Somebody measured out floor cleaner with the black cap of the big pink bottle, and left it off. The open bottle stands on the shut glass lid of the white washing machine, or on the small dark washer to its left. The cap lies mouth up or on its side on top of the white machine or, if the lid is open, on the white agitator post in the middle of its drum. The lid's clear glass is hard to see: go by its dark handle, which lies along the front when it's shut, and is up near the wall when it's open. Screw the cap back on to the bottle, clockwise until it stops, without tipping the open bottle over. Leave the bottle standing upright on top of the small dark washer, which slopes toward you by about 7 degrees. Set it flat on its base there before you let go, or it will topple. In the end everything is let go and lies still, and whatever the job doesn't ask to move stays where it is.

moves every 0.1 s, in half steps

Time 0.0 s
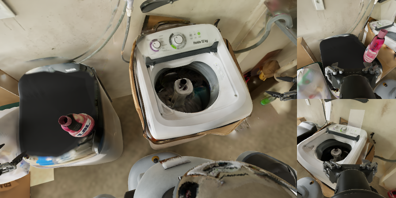C568 R641672340443558558572501570102e654644215 L364672270523560577596498473102e412641153

R492498511500498500474
R483496523500496502474
R467492542502492502480 Le500468492
R458492555501490504494e523462546 Le498460489
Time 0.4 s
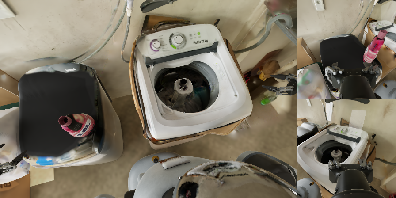C568 R637670346440556557569502572077e656643219 L364672270523560577596497473102e412639152

R462492545501492504500e521458537
R463502539498492500500
R456500544500492502500
R446494552500490502500 Le498460491
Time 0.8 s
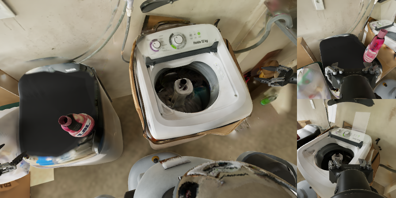C568 R628669355436555553565503576076e659637228 L364672270523560577596497473102e412637152

R466496536500492502500 Le498456491
R461498533500492502500
R450500537498492502500
R434498542498490500500e510468553
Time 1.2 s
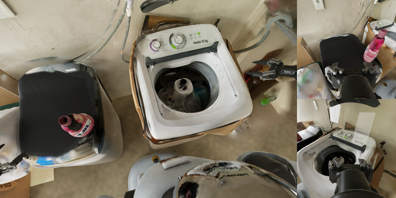C568 R619668363432555549561504579076e661634237 L364672270523560577596498473102e412632151

R456498528500494500500e505474536 Le499470496
R455508519496494499500 Le499470496
R444510523496492499500
R427510526496490497500
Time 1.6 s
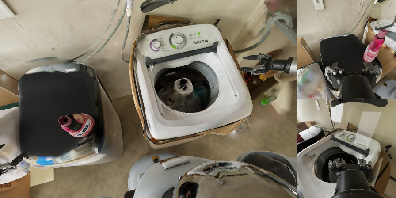C568 R609669368430556545557505582076e662629245 L364672270523560577596498473102e412629150

R452510515496494497500
R451516508495494497500
R441522510493494494500
R422526511493492494500
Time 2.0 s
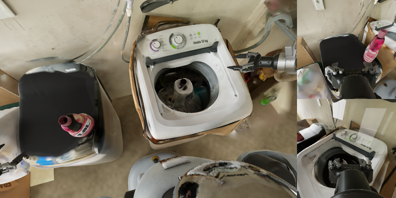C568 R598672372431559541554506584076e662626251 L364672270523560577596498473102e412629150

R448516506496494497500
R454526497493496493500
R447536497492498490500
R428542491492494488500
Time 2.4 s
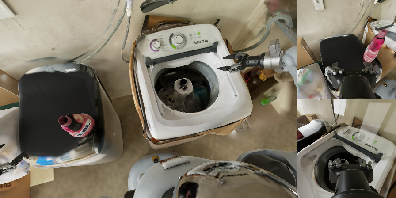C568 R588677372433564537553506584076e661624257 L364672270523560577596498473102e412629150

R455530493493496493500
R462536488494498491500
R462550488493502484500
R446560477489500482500
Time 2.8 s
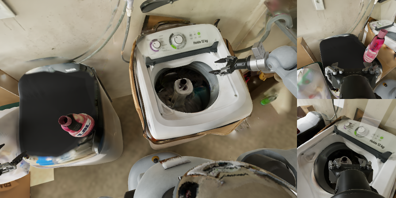C568 R580685371440572535554505584076e660622262 L364672270523560577596498473102e412629150

R461536482494498491500
R471542482494498489500
R477560485493504482500
R464568474492502480500
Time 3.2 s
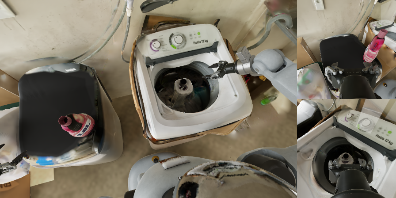C568 R575695369449579533556502582076e659620268 L364672270523560577596498473102e412629150

R465568481493502484500
R467572491494502489500
R473572494494502489500
R485544495497500493500
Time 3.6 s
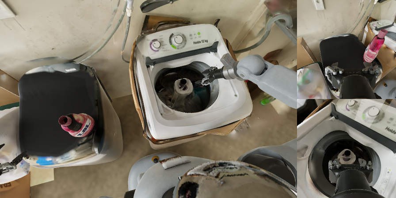C568 R570707368456584532558500581076e656618276 L364672270523560577596498473102e412629150

R484534501
R484534507
R485538505
R489532506e485486532
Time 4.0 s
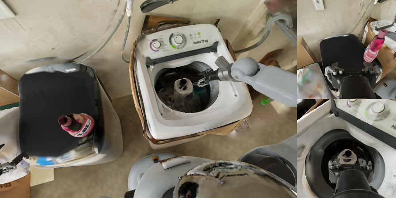C568 R566713369456584532558500581076e654617281 L364672270523560577596498473102e412629150

R491526504e486484530
R495516505
R494512507
R495512505
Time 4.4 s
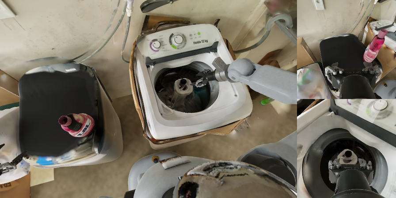C568 R565716370456584532558500582076e652615285 L364672270523560577596498473102e412629150

R495514503
R495514503
R495512503e488486518
R496512501e488484518
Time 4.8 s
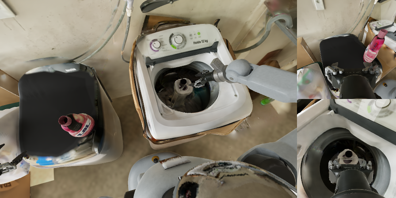C568 R564719370456584531558500581076e651614287 L364672270523560577596498473102e412629150

R500506502
hold
hold
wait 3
R493516505498500498500
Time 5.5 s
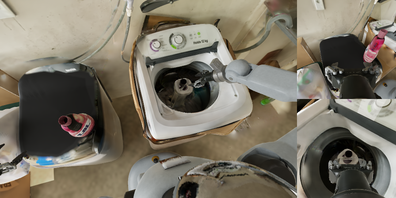C568 R564720371457584531558500581076e649613289 L364672270523560577596498473102e412629150

R488530510
R479552512
R481560512
R482558509
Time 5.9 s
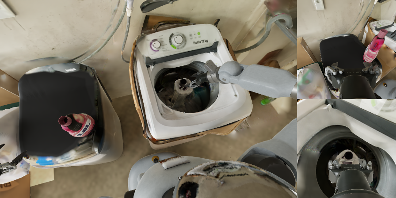C568 R560728374457585531558500582076e644614296 L364672270523560577596498473102e412629150

R486546509
R486536507e473502533
R488528508e476500526
R493524505
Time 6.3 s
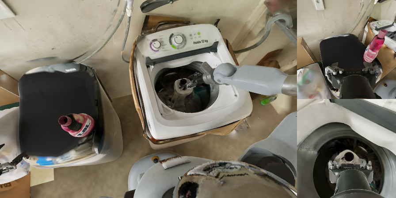C568 R557735376457585531558500582076e640615302 L364672270523560577596498473102e412629150

R495520505
R496514501
R496512501
R495512503
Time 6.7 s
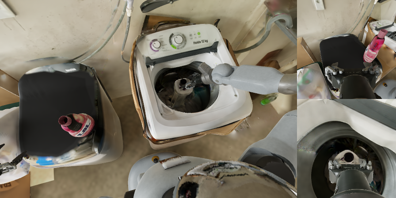C568 R556737377457585531558500582076e638616304 L364672270523560577596498473102e412629150

R494514501
R494512501
R496510501
R498506500
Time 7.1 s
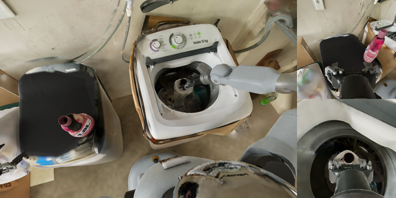C568 R555739377457585531558500582076e637617305 L364672270523560577596498473102e412629150

R498504498
hold
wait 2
R498502498500502500460
R500500500500502500460
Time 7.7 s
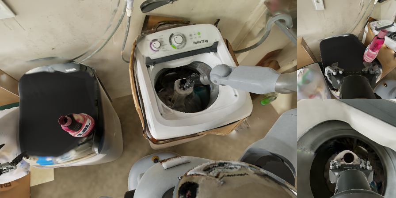C568 R555739377458585531559499581057e636617306 L364672270523560577596498473102e412629150

R498500498500500500460
R500500500500500500460
R502500500500500500460
R502500500500500500460
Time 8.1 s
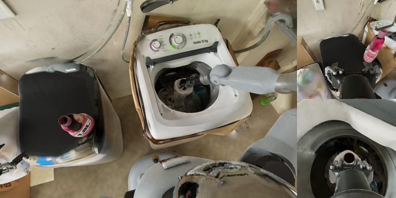C568 R555739377457585531558500581042e637617305 L364672270523560577596498473102e412629150

R502500500500500500460
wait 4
R504490499
R507480497
R510456492
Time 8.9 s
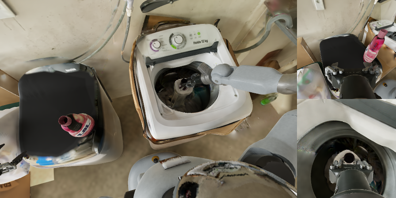C568 R556737376458585531559500581042e638616303 L364672270523560577596498473102e412629150

R513442486
R515430487 L507504493500500500474
R517426487 L515510489500500500474
R515430489 L517514485500500498480
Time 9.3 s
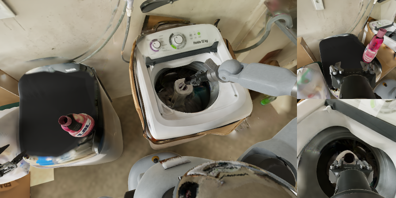C568 R560724374458585531559500581042e645612295 L365673269523560577596498473079e414629149

R515430487 L531520478498502498494
R515430485e525476458 L543526470
R515428487e523476458 L548530467
R515428487 L555534470501502496500
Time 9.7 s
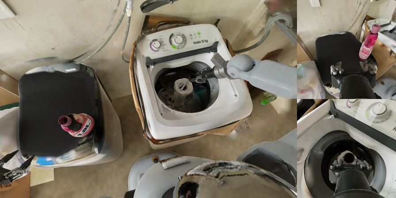C568 R564711371458585531558500581042e650609287 L373678263524560576596496472076e420630144

R515430487 L561534472
R515430489 L565534472501504496500e546498473
R507452493 L544522483e528494483
R506452493e506484479 L547522489501504496500
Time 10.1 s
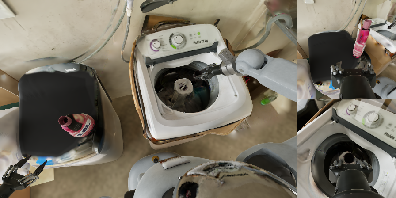C568 R567700369457585531559500581042e654609279 L383683259527559576595495470076e428630139

R507446485498500502490e505472476 L559524492
R509434487 L572530488503504496500
R505456495 L552518494503504496500
R496466491497498504490 L551516502503504496500
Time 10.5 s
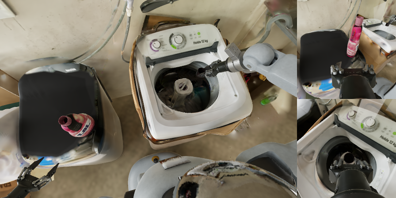C568 R568690366456585529558502581042e654603275 L394688257530557577595493468076e435631136

R488464481491498506490e488452498 L562518507505504497500
R487456483491500506490e484440499 L576522505507504495500
R497468493 L552512505505504497500
R486480491491500504490 L551508510505504497500
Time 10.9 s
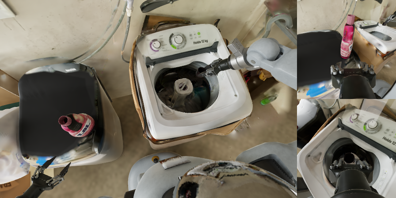C568 R565684363452585524558510581042e652595275 L405691258533554578594492466076e441633134

R471480482483500511490e476452518 L562510517507506495500
R465478481483500511490e469444520 L578512518507506493500
R484488491491500504490 L553506513505504497500
R476488489488500508490 L551502519507504497500
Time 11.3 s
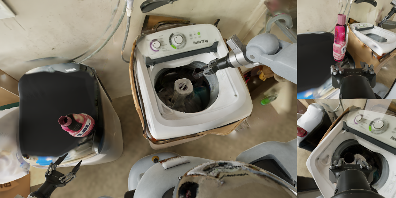C568 R559680359446583515557522579042e648587278 L416693261536550579592491463076e445635134

R463486482481500512490e467456524 L558500526509504496500
R457486479479500514490e457446530 L574500529509506494500
R478494487489500506490 L551500521507504497500
R476496487486500507490 L550496525507504497500
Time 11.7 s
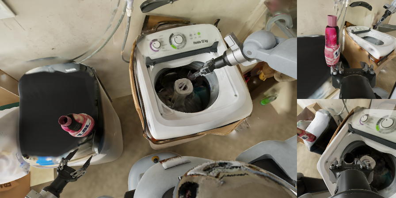C568 R552678356439579506554536576042e642581283 L427693266540544580591491460076e448637133

R463488480481500512490e464466525 L557492530509504496500
R457486479481500512490e453458529 L570488537511506496500
R476496487489500506490 L548492524507504497500
R474496487486500507490 L548488526507504495500
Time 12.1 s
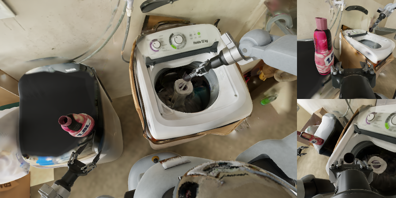C568 R545675352433574497551549571042e636576287 L438692272543539581590491457076e449640134

R463490482481500512490e459474528 L554486534509504496500
R455486479479500514490e448468532 L567482540511506494500
R476496487487500505490 L545486528509504496500
R476496487486500507490 L543484529509504498500
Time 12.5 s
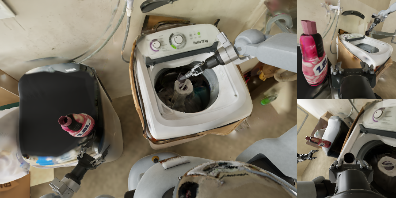C568 R538673348427567488546561565042e629572292 L448689278546533583588492454076e449644135

R463488480483500513490e458482526 L550480537511504498500
R456486477481500514490e448478532 L565474542513506495500
R475498485487500505490 L545482530509504496500
R474496487486500507490 L541478529509504496500
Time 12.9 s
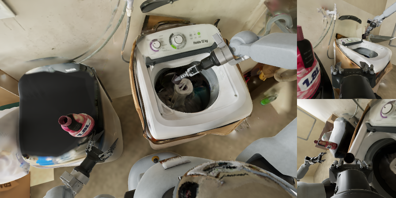C568 R531670345422559481540572557042e622570297 L457685285549526583587493451076e447649137

R463488482482500511490e462494527 L548472536511506496500
R456486477479500514490e451492531 L559468543513506495500
R473496484486498507490 L541478529509504496500
R475498485486500507490 L539474528509504496500
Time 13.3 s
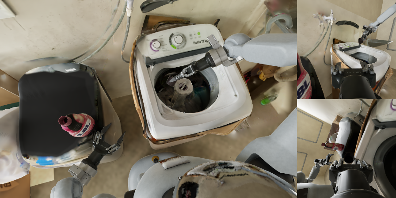C568 R523668341417550474534581548042e616570302 L465680292552518584585494448076e444655140

R462488484483500511490 L543468537511504496500
R454486476479500514490e457502530 L555460542513506495500
R469492483486500509490e452492523 L537474528509504496500
R473498482486498507490 L535472528509504496500e495540525
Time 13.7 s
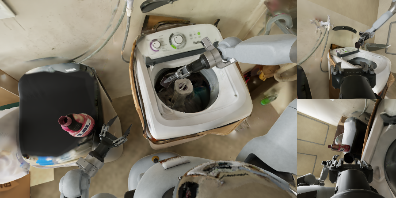C568 R516665337413539469527589538042e610570306 L473674299554510583584496446076e441663145

R463490480482500511490 L539464537511504496500
R456488477479500514490 L548454543515504495500
R469490483486498509490e474508519 L535470528511504496500
R469492481486498509490e472508519 L533470527509504496500
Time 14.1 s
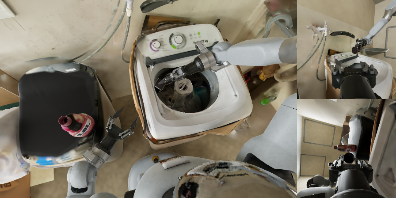C568 R509662334411528465519594527042e607574310 L481667306556502583583498444076e439672153

R461488482483500511490 L538462536511504496500
R456488477479500514490 L545456542513504495500
R456488475479500514490 L546462546511504496500
R458490475481500512490 L545472548509504496500
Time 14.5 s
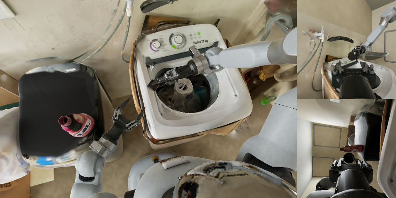C568 R501659330408515463510598514042e604578314 L489660314558494581581500442076e436681163

R471492480486498507490 L530482533507502497500
R480494486491498504490e506520509 L526492532
R485496493493500505490e513520507 L525496536
R489494496495500505490 L526494534
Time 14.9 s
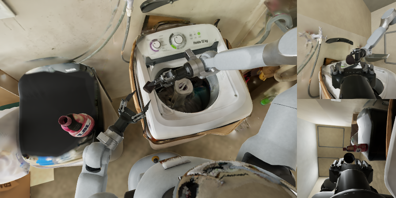C568 R497658328408509461506599508042e604581316 L494658321558492581581501441076e435688173

R495498497 L521498527
L516498522
L512500519
L511500515
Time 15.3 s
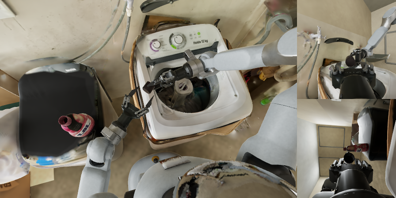C568 R497658328408508461506600508042e604582317 L497657325558492581581501441076e435692179

L510500512
L506500509
Re510506500 L506500509
Re510506500 L508500510
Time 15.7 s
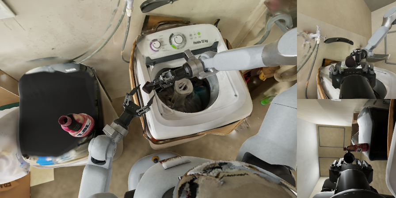C568 R496658327408508461506600508042e604582317 L499657327558492581581501441076e436693182

L508500510
L507500507
L503502505
hold
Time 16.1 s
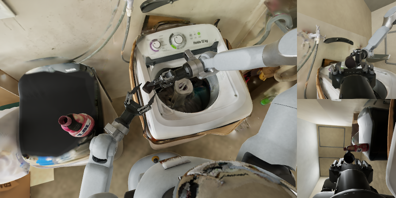C568 R497658327408508461506600508042e605582317 L500657328559492581581500441076e436694184

hold
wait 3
L500500500500500500460
L500500500500500500460
L500500500500500500460
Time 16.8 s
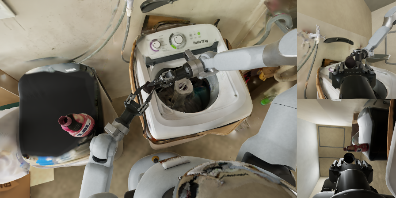C568 R497658327408508461506600508042e605582317 L499657328558492581581500442044e436694184

L500500500500500500460
L502500498500500500460
L502500498500500500460
L502500498500500500460
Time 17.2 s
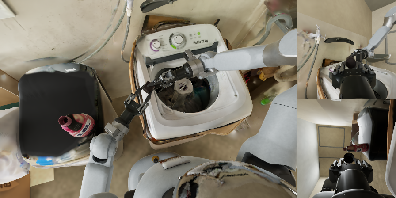C568 R497658328408508461506600508042e605582316 L499657329558492581581500442042e436695184

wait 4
R498500500500500500529
R498500500500500500529
R500500500500500500526
R500500498500500500509 L495500503
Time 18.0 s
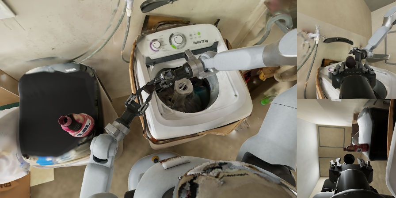C568 R496658328408508461506600508069e605583317 L500657328558492581581500441042e437695184

L495500503
L495500503
L496500501
hold
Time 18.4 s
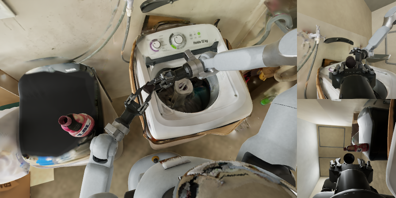C568 R496658327408508461506600507069e605582316 L500657328558492581581500442042e437695184

hold
hold
R500500502500506500500
R500500502500514502500
R500498500502524502500
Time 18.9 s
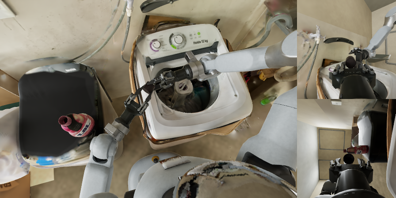C568 R496658328406508468506600508069e608582315 L500657328558492581581500442042e437695184

R500498498502532502500
R501496494499536504500
R501496494499538504500e579518461
R502496492499538504500e590534459
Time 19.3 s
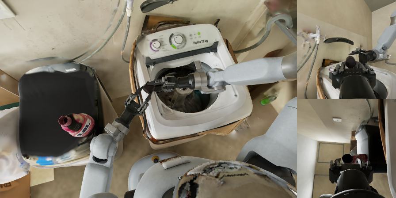C568 R496659330400507495507599508069e619583309 L500657328558492581581500442042e437695184

R499488494501538506500
R496490491501538504500
R498494491499538504500e578572467
R498494491499536506500e575592470
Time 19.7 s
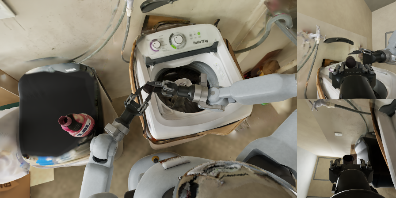C568 R496659331403505524507599509069e633592303 L500657328558492581581500442042e436694184

R500492492498536508500
R496494491499526506500
R496498489497516504500e517552497
R499498496500508502500e513534495
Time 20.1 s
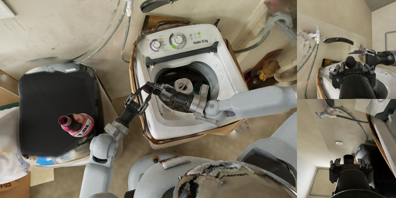C568 R496658330408503540506600507069e638604301 L500657328558492581581500442042e436694184

R499498496
hold
hold
hold
hold
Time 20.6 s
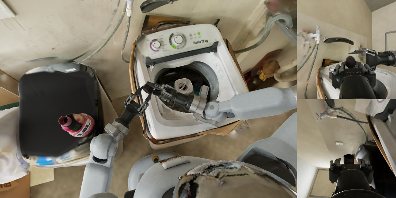C568 R496658330409502540506600507069e639606301 L500657328558492581581500442042e436694184

R500500498500500500460
R500500500500500500460
R500500500500500500460
R500500500500500500460
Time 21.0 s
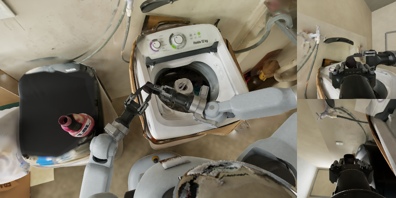C568 R496658330409502540506600507042e639606301 L500657328558492581581500442042e436694184

R500500500500500500460
R500500500500500500460
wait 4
L500500500500500500533
L500500500500500500533
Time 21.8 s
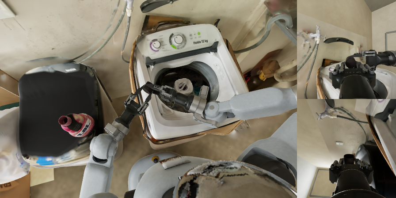C568 R496658330409502540506600507042e639606301 L500657328558492581581500442052e436694184

L500500500500500500529
L502500500500502500512
hold
hold
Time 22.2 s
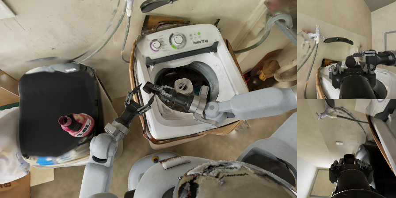C568 R496658330409502540506600507042e639606301 L500657328559492581581500441073e436694183

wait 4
L495500493
L490502488
Re520526484 L481502472
Re525534479 L473502460498500500500
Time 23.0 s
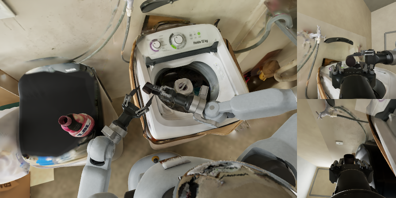C568 R496658329408502540506600508042e640607300 L497658325559492580581500441073e436691178

R503498505520500492490 L466506448496498499500
R500500500542498482490 L461508441
R502502502539500481490e505506495 L469508451498500498500
R502504502545500479490e506506493 L466508454496500497529
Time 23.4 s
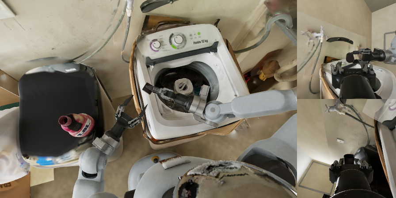C568 R496658329408502539516593533042e640607300 L490659314558493581581498441076e436682164

R503498507558500475490 L460508447496498497529
R501502506563500472490 L457512442495498497521
R501500506538502483490 L475508464496498497506
R501502504536502483490e512514492 L470508467498498500500
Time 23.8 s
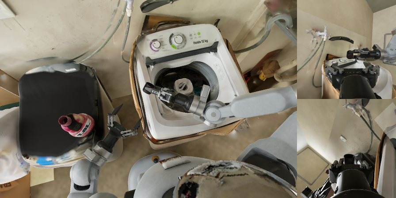C568 R496658329408502539529572563042e638603302 L483661305558494581581494442101e440672153

R501500504552500476490e515516489 L461506453496498497500
R504496509558502475490 L450512447495496497500
R504496509540502486490 L466510467
R501498506540502484490e510516492 L462510468496498499500
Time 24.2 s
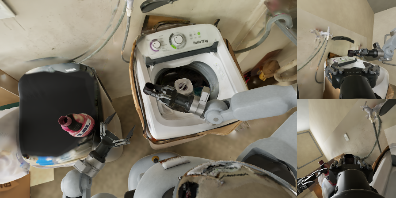C568 R496658328408503538536541584042e638602302 L475662297557495582582492443101e445663144

R502498509554502476490e519524488 L451508459498498498500
R505494513560504477490 L440514453496494497500
R504492511540504486490 L457510469
R502494509540502484490e517522487 L457506471
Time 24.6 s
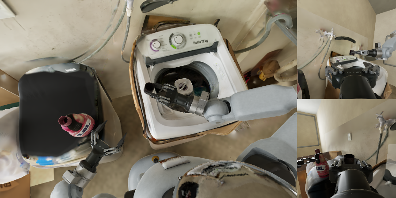C568 R496658328408504539539504592042e639603301 L466663289555495583582489444101e449656139

R502492509555500479490e520526484 L446502464500496500500
R505490515561504480490 L433510460498494500500
R505490513541504488490 L455508472
R504492511542504486490 L452506476500496502500
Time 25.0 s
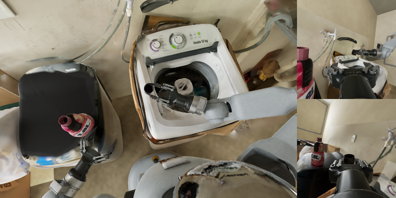C568 R496659328408504538535466587042e640605300 L456664282554495584583489446101e452652137

R504490511555504479490 L443500470502494500500
R502486509562502478490 L429502467500492500500
R502484509543502488490 L451504478
R502486511543502488490e505508495 L451502480502496502500
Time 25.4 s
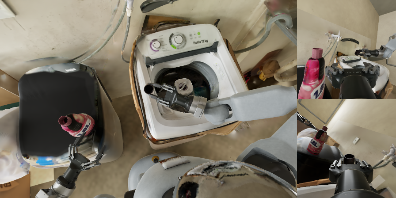C568 R496659328408504539526433570042e639603300 L446664277551494586585489449101e453651136

R502486509557502481490e505506497 L442496476504496503500
R504482511564502478490 L426498475501494504500
R502480509543500488490 L448500483
R501480506543500490490 L450498486501496504500
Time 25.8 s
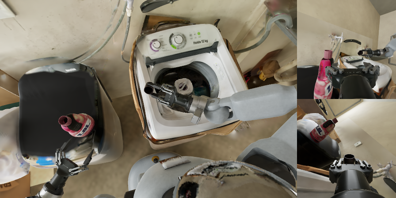C568 R496659329408505539513410542042e638601301 L434663273549494587587492451101e451650136

R500482508557500483490 L440492484505496505500
R499482506564500478490 L424490484505494505500
R497478504543500488490 L447496489504496503500e473486503
R496478497545498489490e495498503 L448496494503496505500e467484503
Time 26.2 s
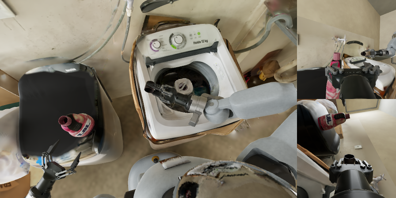C568 R496660329409506540497400508042e634597303 L423661271547492588588496453101e446651138

R498478500563498482490e490492508 L438498495505496507500
R498478500567498481490 L427494495506494509500
R495480497579496473490 L430510502506494509500
R493480494593494466490 L433524509506496509500e453504521
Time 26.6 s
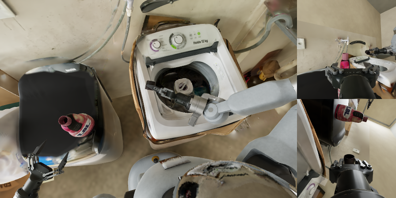C568 R496660329409505540477412459042e630593306 L410661271545491589589504455101e439652141

R492480490597492463490e578594459 L452546515505496507500e455504521
R503474507610498463490e583602454 L470564518
R505470513612500464490e549564471 L488570518
R505468513609500465490e528540483 L498564518
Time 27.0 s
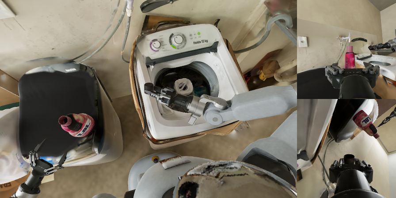C568 R496661328408507539463450422042e637602302 L405672274544491589590507456101e433654144

R503456505579494481490e532532474 L503550513
R499446494547488497490 L502534511e482494507
R495434485518478510490 L501516506e481484502
R491422472511466515490e545526448 L502508500
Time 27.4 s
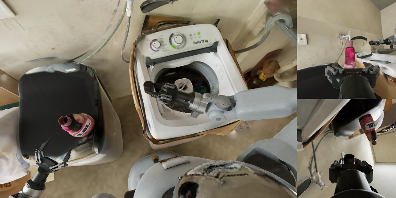C568 R495653325404501529472475407042e642604297 L406678276544491589590507456101e430655146

R497440485512478513490e539538457 L500504498
R502440490512480513490
R496432469512468511490
R499440484511478508490
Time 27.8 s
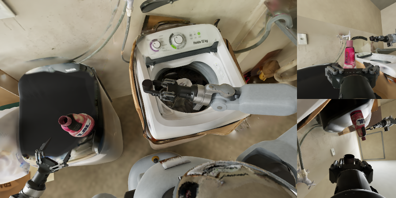C568 R494643322401494512489478403042e647607291 L406678276544491589590507456101e430654146

R499440484512478511490
R498430469514468513490e502512498 Le492488498
R500444482513476509490e504516499 Le490488500
R501444484511476508490
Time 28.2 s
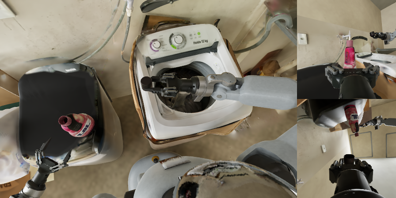C568 R493633318401489495507483402042e646606292 L406678276544491589590507456101e429653146

R500434471512468511490
R500446480512478511490
R502446480513476509490
R502440470512470511490
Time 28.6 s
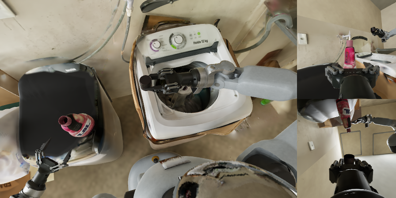C568 R493623314404485477525489404042e643604296 L406678276544491589590507456101e429653146

R500446480513476509490e486504520
R504458482509480508490e489508516
R506462481509480508490
R504466482509482508490
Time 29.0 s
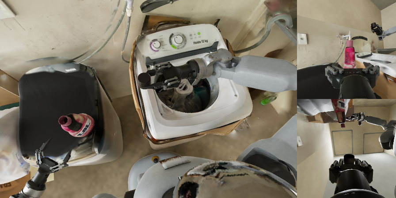C568 R492615311409482463538494408042e639603300 L406678276544491589590507456101e429653146

R505472485507486506490
R507476485507488506490
R509482487505490505490
R508484489505492505490
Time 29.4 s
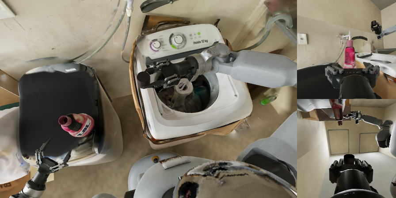C568 R492611309411482458544496410042e637601302 L406678276544491589590507456101e429653146

R508486489505492505490
R509484487505492505490
R508484489505492503490
R508484489505490503490
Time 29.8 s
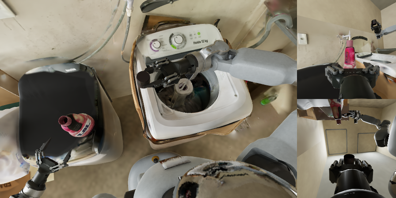C568 R491609308413481454547497412042e636601303 L406678276544491589590507456101e429653146

R508486489505492505490
R508492491505496505490e504516501
R510496492
R511498494
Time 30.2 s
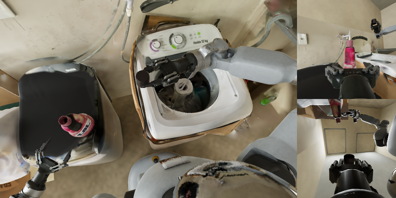C568 R491608308414481453548499412042e635601304 L406678276544491589590507456101e429653146

R512498492
R512498492
R507498495
R503498496
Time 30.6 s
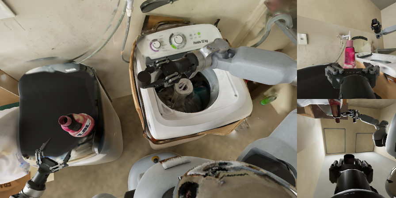C568 R492608308414481452549500413042e636602304 L406678276544491589590507456101e429653146

hold
hold
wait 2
L506498511
L512498523502500502500
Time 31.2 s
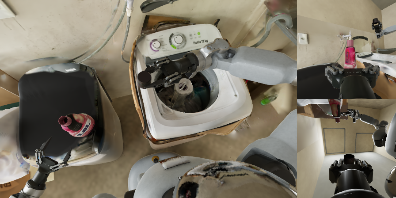C568 R492608307415481452549501413042e636602304 L406678277543491590590507457101e429653146

L526494544
L533490560
L527490538
L524492533
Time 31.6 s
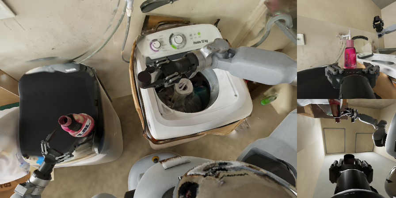C568 R492608307415481452549501413042e636602304 L410677286544491590590508457101e426655148

L521496539
L526492542e493520515
L516494524e500516508
L512494519
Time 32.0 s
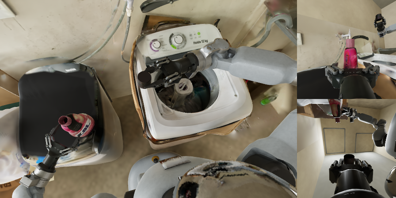C568 R492608307415481452549501413042e636602304 L414677292544491589590508457101e425657150

L511496518
L514496519
L513496517
L509496514
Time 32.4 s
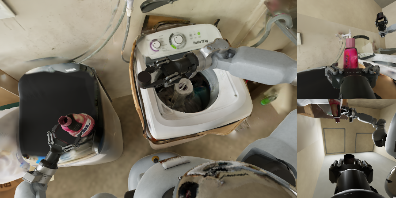C568 R492608307415481452549501413042e636602304 L415676295544491589590508457101e424658151

L508496512
L508498512
L508498512
L508496512
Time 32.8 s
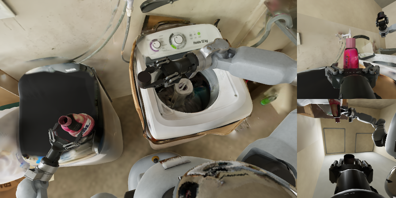C568 R492608307415481452549501413042e636602304 L416676297544491589590508457101e423658152

L507498507
L505498505
hold
hold
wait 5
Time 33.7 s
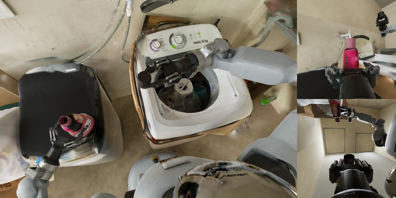C568 R492608307415481452549501413042e636602304 L417676298544491589590508457101e423659153

L500500500500500500460
L500500500500500500460
L500500500500500500460
L500500500500500500460
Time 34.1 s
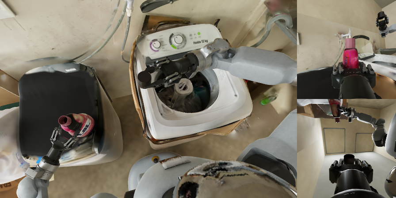C568 R492608307415481452549501413042e636602304 L417676298544491589590508457060e423659153

L500500500500500500460
L500500498500500500460
L500500498500500500460
L500500500500500500460
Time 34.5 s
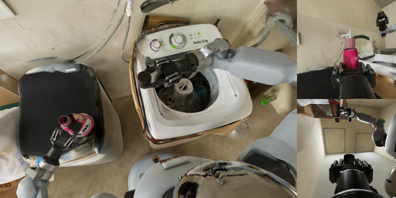C568 R492608307415481452549501413042e636602304 L417676298544491589590508457055e423659153

L500500500502500500460
hold
hold
hold
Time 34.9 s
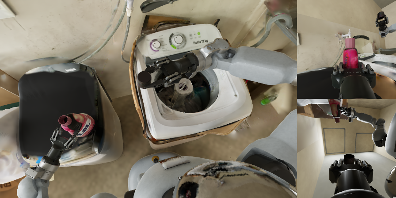C568 R492608307415481452549501413042e636602304 L417676298544491589590508457055e423659153

hold
L500492500
L500484500
L510468500500506500490
L520454502500510500490
L542446504502520502490
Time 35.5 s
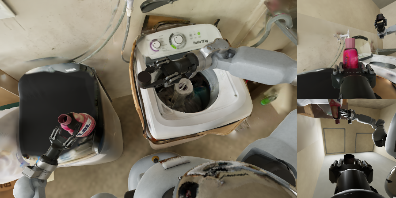C568 R492608307415481452549501413042e636602304 L420672298549492587587507452055e421656153

L558448506502528502490
L568456506500534502490
L570460508500536502490
L550470506502524502490
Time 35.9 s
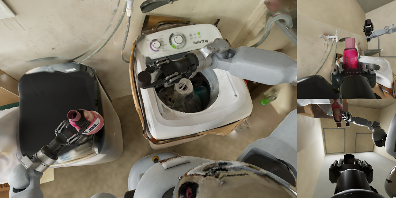C568 R492608307415481452549501413042e636602304 L433665299567494574574507433055e411653159

L550474506500524500490
L560472504498530500490
L550472506502526502490
L548474506500524500490
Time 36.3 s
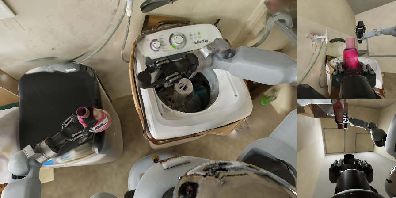C568 R492608307415481452549501413042e636602304 L443662300579496561561506421055e403649167

L560474504498530500490
L548474504500524500490
R496502497500496500490 L546476505500524500490
R495504495500490500490 L560474504498530500490
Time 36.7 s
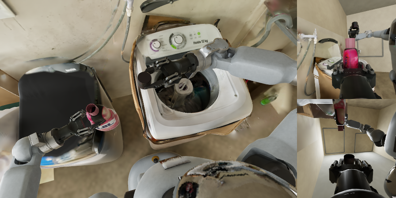C568 R492608306416481450551501414042e635602305 L454658300589497545545505411055e393642178

R492502498498492500490 L550474504502526502490
R486504497498484500490 L546478503500526502490
R480508488500474500490 L558476506498530500490
R479510494500480498490 L546478503500524502490
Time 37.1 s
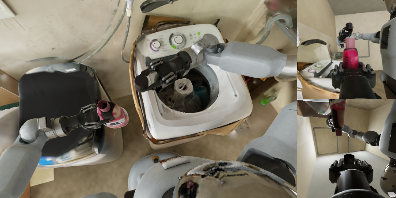C568 R490609304423481439562501422042e627602312 L465653301597498526526504404055e384623198

R478508496500480498490 L546486503497524504490
R476508489498470500490 L558478506498530500490
R475508491498476500490e440520543 L550484504497526504490e504432601
R478512498500484500490e453526531 L544488503498522502490e506482571
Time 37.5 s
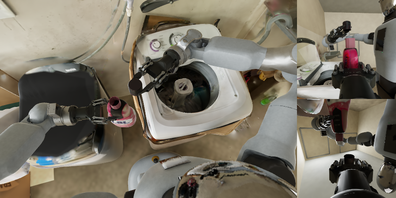C568 R486611302434481427574500433042e615604319 L475651301600500508508502400055e383603220

R486512497500484500490 L546480505498524500490
R485514495500484500490 L549474508500524500490
R490508500500492500490 L525486507502512500490e505504536
R493506503498496500490 L522488504500510498490e501516523
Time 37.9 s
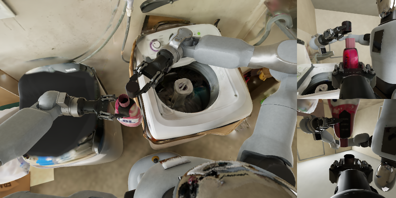C568 R484613301441481422580501440042e609607323 L482648301600501495495501400055e385600232

R496504501e495524505 L524484505500512498490
R494506499500498500490e497528505 L527482506500514498490
L521486506500510498490
R498502502500498500490 L515490505500506500490e501514515
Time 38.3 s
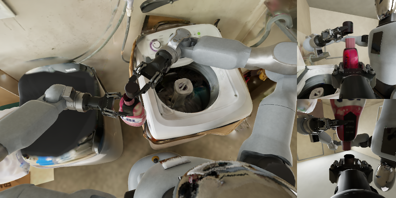C568 R484614301442481421581501441042e608610324 L487647302599501486486500401055e386600239

L511488504502504500490e497520504
L511486506502504498490
Re504520501 L511488504500504498490
Re504522501 L514488503500506498490
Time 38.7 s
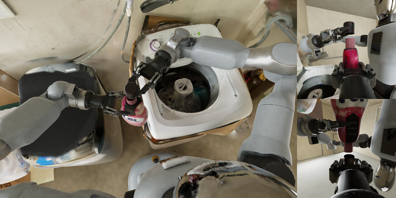C568 R484614301443481420581500442042e608611324 L489646302599501483483500401055e386602241

L514488503500506498490
L509490504e499512506
L503492505e496514497
L499492504
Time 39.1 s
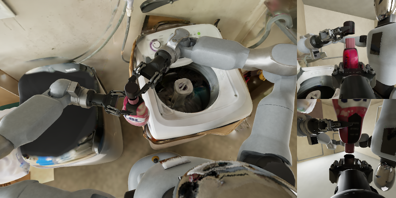C568 R484614301443481420581500442042e608612324 L490646302598501481481500402055e386603242

L501492504
L502492502
L502492502
L500494502
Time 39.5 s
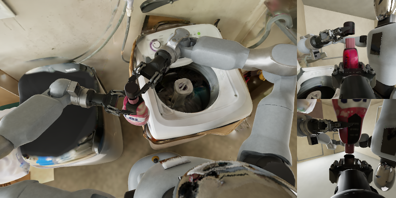C568 R484614301443481420581500442042e608613324 L490645302598500481481500402055e386603242

L500496502
hold
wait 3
R500506498
R498510498
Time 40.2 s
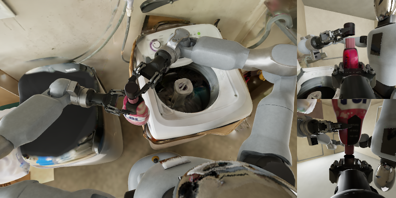C568 R484615301443481420581500442042e608613324 L490645302598500481481500402055e386603242

R499510496
R499510496
R501512496
R500514498
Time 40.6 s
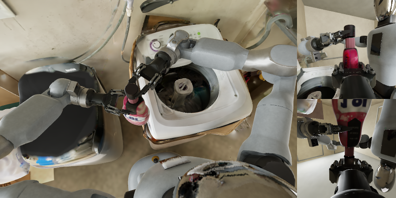C568 R483617301443481420581500441042e608614324 L490645302598500481481500402055e386603242

R500510498
R500510498
R500512498
R500518498
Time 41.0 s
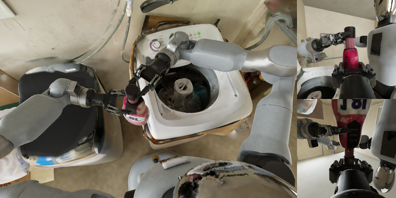C568 R483618301443481420581501441042e608614324 L490645302598500481481500402055e386603242

R500516498
R500510498
R500510498
R500514498
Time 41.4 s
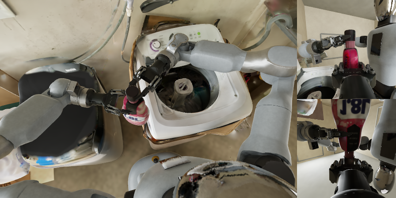C568 R484621301442481420581500441042e608615324 L490645302598500481481500402055e386603242

R500512498
R500506498
hold
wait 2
R498516498
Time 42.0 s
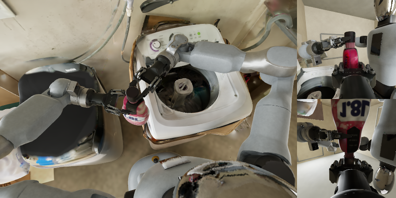C568 R484622301443481420581501441042e608616325 L490645302598500481481500402055e386603242

R500530498
R500536500
R500532500
R499522504501504496490 L501498506500496500490
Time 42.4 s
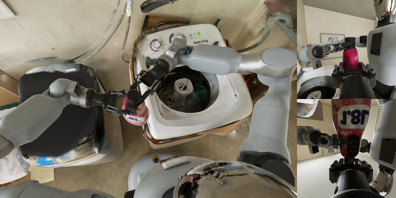C568 R483627301443480421581501441042e608618325 L490645302598500481481500402055e386604242

R496512509501510496490 L500498510500492500490e491516482
R494510517500520498490 L498496520500484500490e487520465
R493508523500526498490 L497492526500478498490
R494508529500532498490e550482475 L495492534500472498490
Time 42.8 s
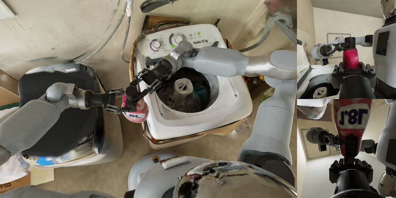C568 R481627305431480431571500429042e614618322 L489646307600501495495500400055e384607235

R494506531502536498490e553480470 L495492536500468498490
R494508531500538498490 L494494538500468498490
R494506529500538498490 L495492534500468498490
R494506529500538498490 L493492535502468498490
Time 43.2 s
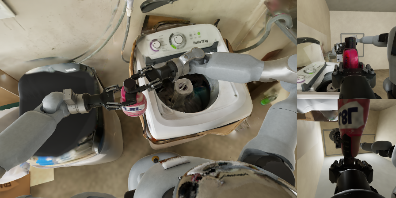C568 R479628313414481453548501412042e624615316 L487646316598501519519500402055e382609225

R494504529500536498490 L493490535502468498490
R494506531500538498490 L493492535500468498490
R494506531500538500490e537512471 L493492535500468498490
R500500500500500500490 L500500500500500500490
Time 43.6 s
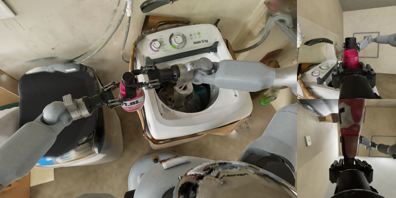C568 R478628319406481473527501404042e631615311 L485646322593501537537499407055e381612216

R500500500500500500490 L500500500500500500490
R495502513502508498490 L493502513502494500490
hold
hold
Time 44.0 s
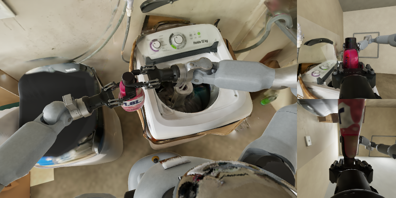C568 R477628320405481475526502403041e631616311 L485646323592501538538499408055e381612216

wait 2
R500506500
R500514500
R499512506500506500490 L499500506500494500490
R496510511500510500490 L498498512500490500490
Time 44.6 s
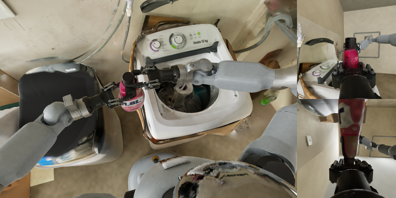C568 R477629320405481477523503403041e631616311 L485647324591501540540499409055e381612216

R500500500500500500490 L500500500500500500490
R500500500500500500490 L500500500500500500490
R499502504
hold
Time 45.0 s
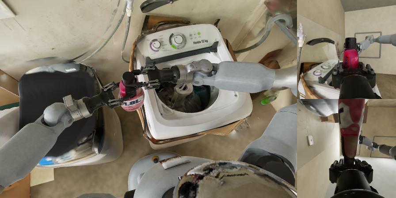C568 R477629321404481477522503403041e631616310 L484647324591501541541499409055e381612215

hold
hold
R500500500500500500532
R500500500500500500532
R500500500500500500528
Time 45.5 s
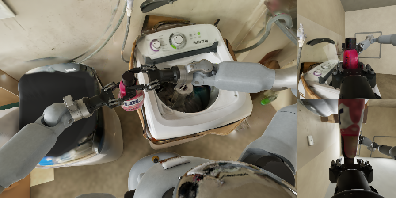C568 R477629321404481478522503403065e631616310 L484647324591501541541499409055e381612215

R498500500500500500511
hold
hold
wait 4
R508500502
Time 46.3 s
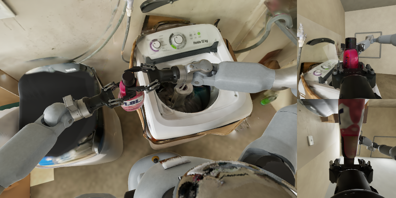C568 R477629321404481477522503403071e632616310 L484647324591501541541499409055e381612215

R516502503
R533506511
R544508513
R559504520 L490500498500496500490
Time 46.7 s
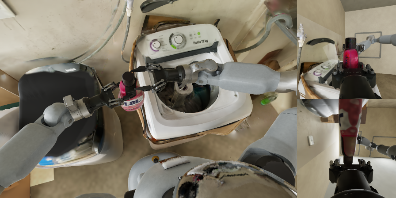C568 R484630321405481477523503403071e636616306 L484647324591501542542499409055e381613214

R569500522 L481498494500492500490
R553500521e536512462 L483498494500494498490
R553494521e534510462 L473498490502490498490
R564488517 L458498487502484500490
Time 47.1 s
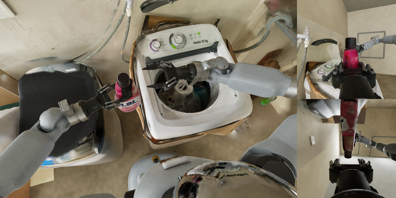C568 R495630324405482476524502403071e642618299 L479647323588501548548500412055e382617206

R561488523 L458498487502484498490
R549484518 L454494485502482498490
R544482515 L441496480502478498490
R543482517 L434494482505476497490
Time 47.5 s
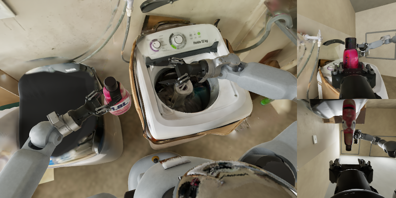C568 R505628327404482477523502403071e647618292 L467647320580499560560501420055e387628187

R532486513 L437496481504476499490
R523488509 L435500479504474499490
R519490508 L431504478504474499490
R513492507 L433506478502474498490
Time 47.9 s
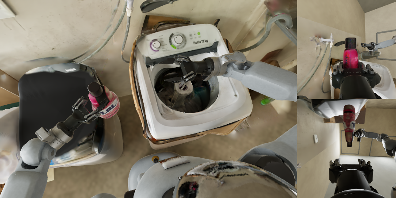C568 R509626328404482477523502403071e649618289 L453647316567497574574503433055e397637170

R505494505 L433508480502474498490
R502496502 L433510478504474499490
R502496502 L462506486502486498490
R502496502 L460508488502486498490
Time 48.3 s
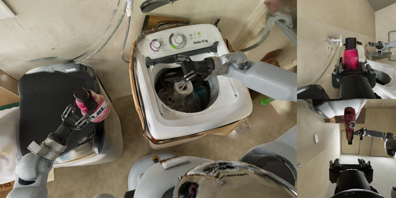C568 R510626328404482477523502403071e650618289 L441649312555495583583503445055e406641159

R502496502 L446512483504480499490
L429518479502472498490
L458512487500484500490
L460510486502486500490
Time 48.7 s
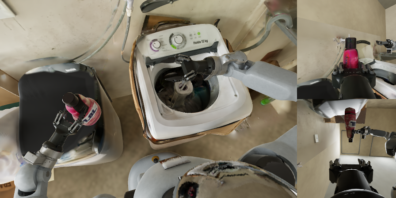C568 R510626329404481478522503403071e650618289 L430651309543493590590504457055e414643152

L446516483504480501490
L429526479502474498490
L456518487502484498490
L460522488502484498490e529516486
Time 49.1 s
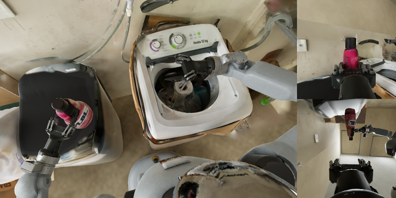C568 R510626329404481478522503403071e650618289 L420655306530491595595504471055e420644148

L448528483502480498490
L437532481502478498490
L450534486502482500490
L462536488502486498490
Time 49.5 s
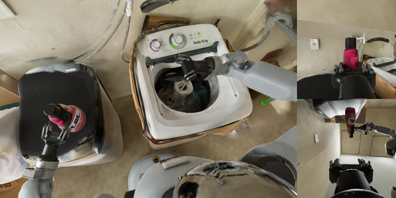C568 R510626329404481478522503403071e650618289 L409661303516490598599504484055e426648145

L471534490502490498490
L479524494502492500490
L488520498
L494520499
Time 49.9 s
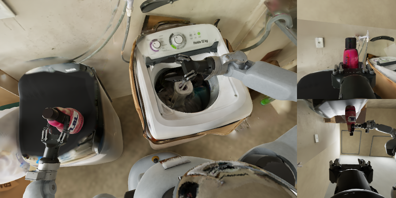C568 R510626329404481478522503403071e650618289 L405666302512489599599504489055e428650145

L496520497500498500490
L498516498
L498512500
L498508500
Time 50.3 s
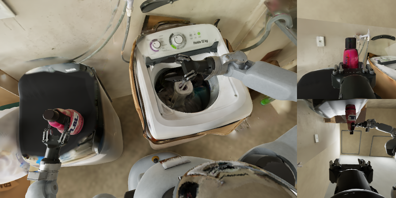C568 R510626329404481478522503403071e650618289 L404669302510489599599504490055e428651145

L502508500
L504508501
L504512501
L504508501
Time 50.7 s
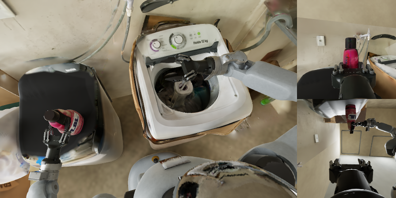C568 R510626329404481478522503403071e650618289 L404671302510489599599504490055e428651146

L504502501
L504498501
L504498501e506506499
L504498501
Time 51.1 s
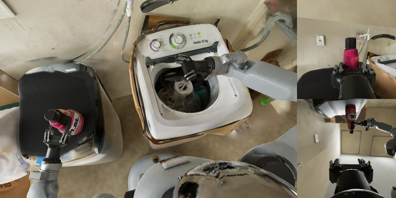C568 R510626329404481478522503403071e650618289 L404671302510489599599504490055e428652146

hold
hold
hold
L502504500
L502510500
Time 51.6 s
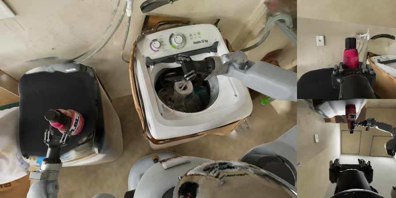C568 R510626329404481478522503403071e650618289 L404672302511489599599504490055e428653146

L500510500
L500510502
L500510502
L500512502
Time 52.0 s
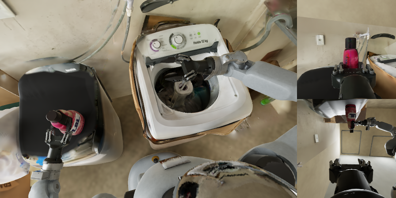C568 R510626329404481478522503403071e650618289 L404674302511489599599504490055e428654146

L500510502
L500510502e508514502
L500512502e510516502
L498516502
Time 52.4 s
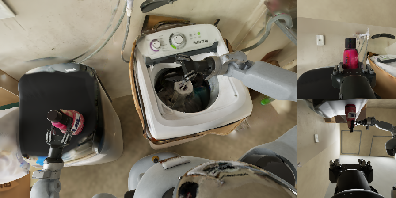C568 R510626329404481478522503403071e650618289 L404674302511488599599505490055e429656147

L500516500
L500522500
L500526500
L500500500500500500490
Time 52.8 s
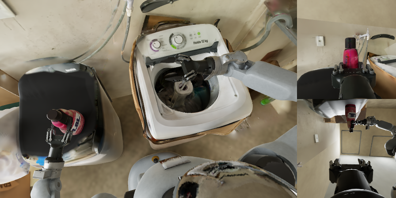C568 R510626329404481478522503403071e650618289 L404674303511486598599505490055e429657148

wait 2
L500504500
L500504500
L500508500
L500514502
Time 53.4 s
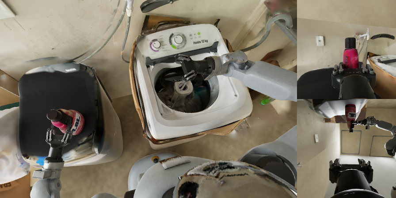C568 R510626329404481478522503403071e650618289 L404674303511486598599505490055e429657148

L500512502
L500512500e505510503
L500512500498500500540e506508501
L500512500498500500540
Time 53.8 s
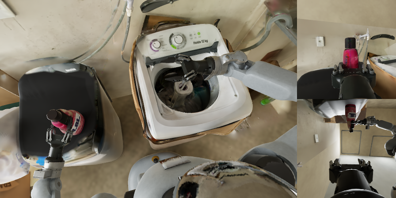C568 R510626329404481478522503403071e650618289 L404674303511485598599506490067e429658148

L500512500498500500540
L500510500498500500525
L500506500498500500511
L500504500
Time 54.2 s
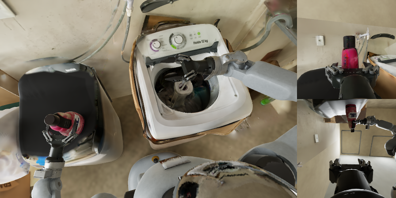C568 R510626329404481478522503403071e650618289 L404675303511486598599505490101e429658148

hold
hold
hold
L500502492
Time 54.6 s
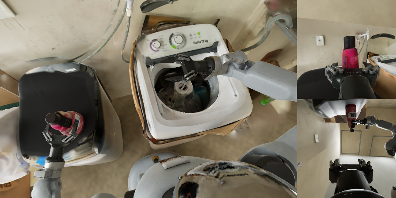C568 R510626329404481478522503403071e650618289 L404676303511487598599505489101e430658148

L499504484
L495502466
L492500451
L488494436e553492472
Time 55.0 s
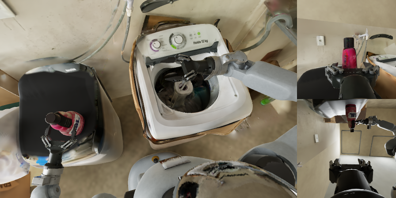C568 R510626329404481478522503403071e650618289 L404676295512487598599505489101e434655144

L490486431e561492470
L490486447
L492470447
L493450435
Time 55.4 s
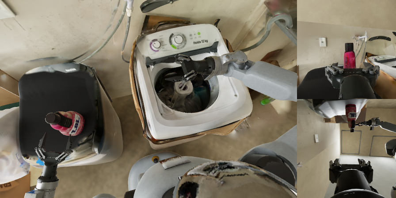C568 R510626329404481478522503403071e650618289 L402671283511487598599505489101e443652139

L492444439e548468473
L497446454e543478480
L499454473
L499466484
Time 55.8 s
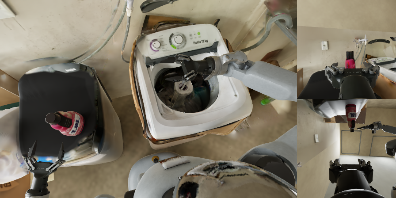C568 R510626329404481478522503403071e650618289 L401662275511487599599505490101e450646135

L502482492
L501494496
hold
hold
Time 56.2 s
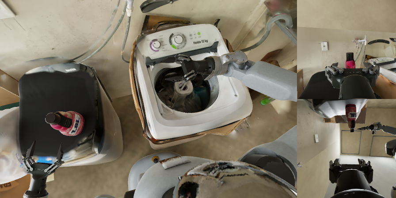C568 R510626329404481478522503403071e650618289 L401661274511487598599505490101e450645135

hold
hold
hold
hold
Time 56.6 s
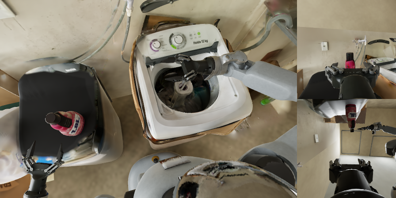C568 R510626329404481478522503403071e650618289 L401661274511487598599505490101e450645135

hold
hold
hold
hold
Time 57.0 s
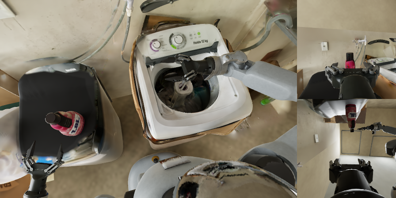C568 R510626329404481478522503403071e650618289 L401661274511487598599505490101e450645135

hold
hold
hold
hold
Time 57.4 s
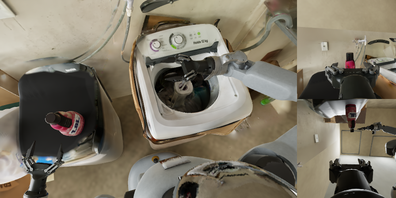C568 R510626329404481478522503403071e650618289 L401661274511487598599505490101e450645135

done
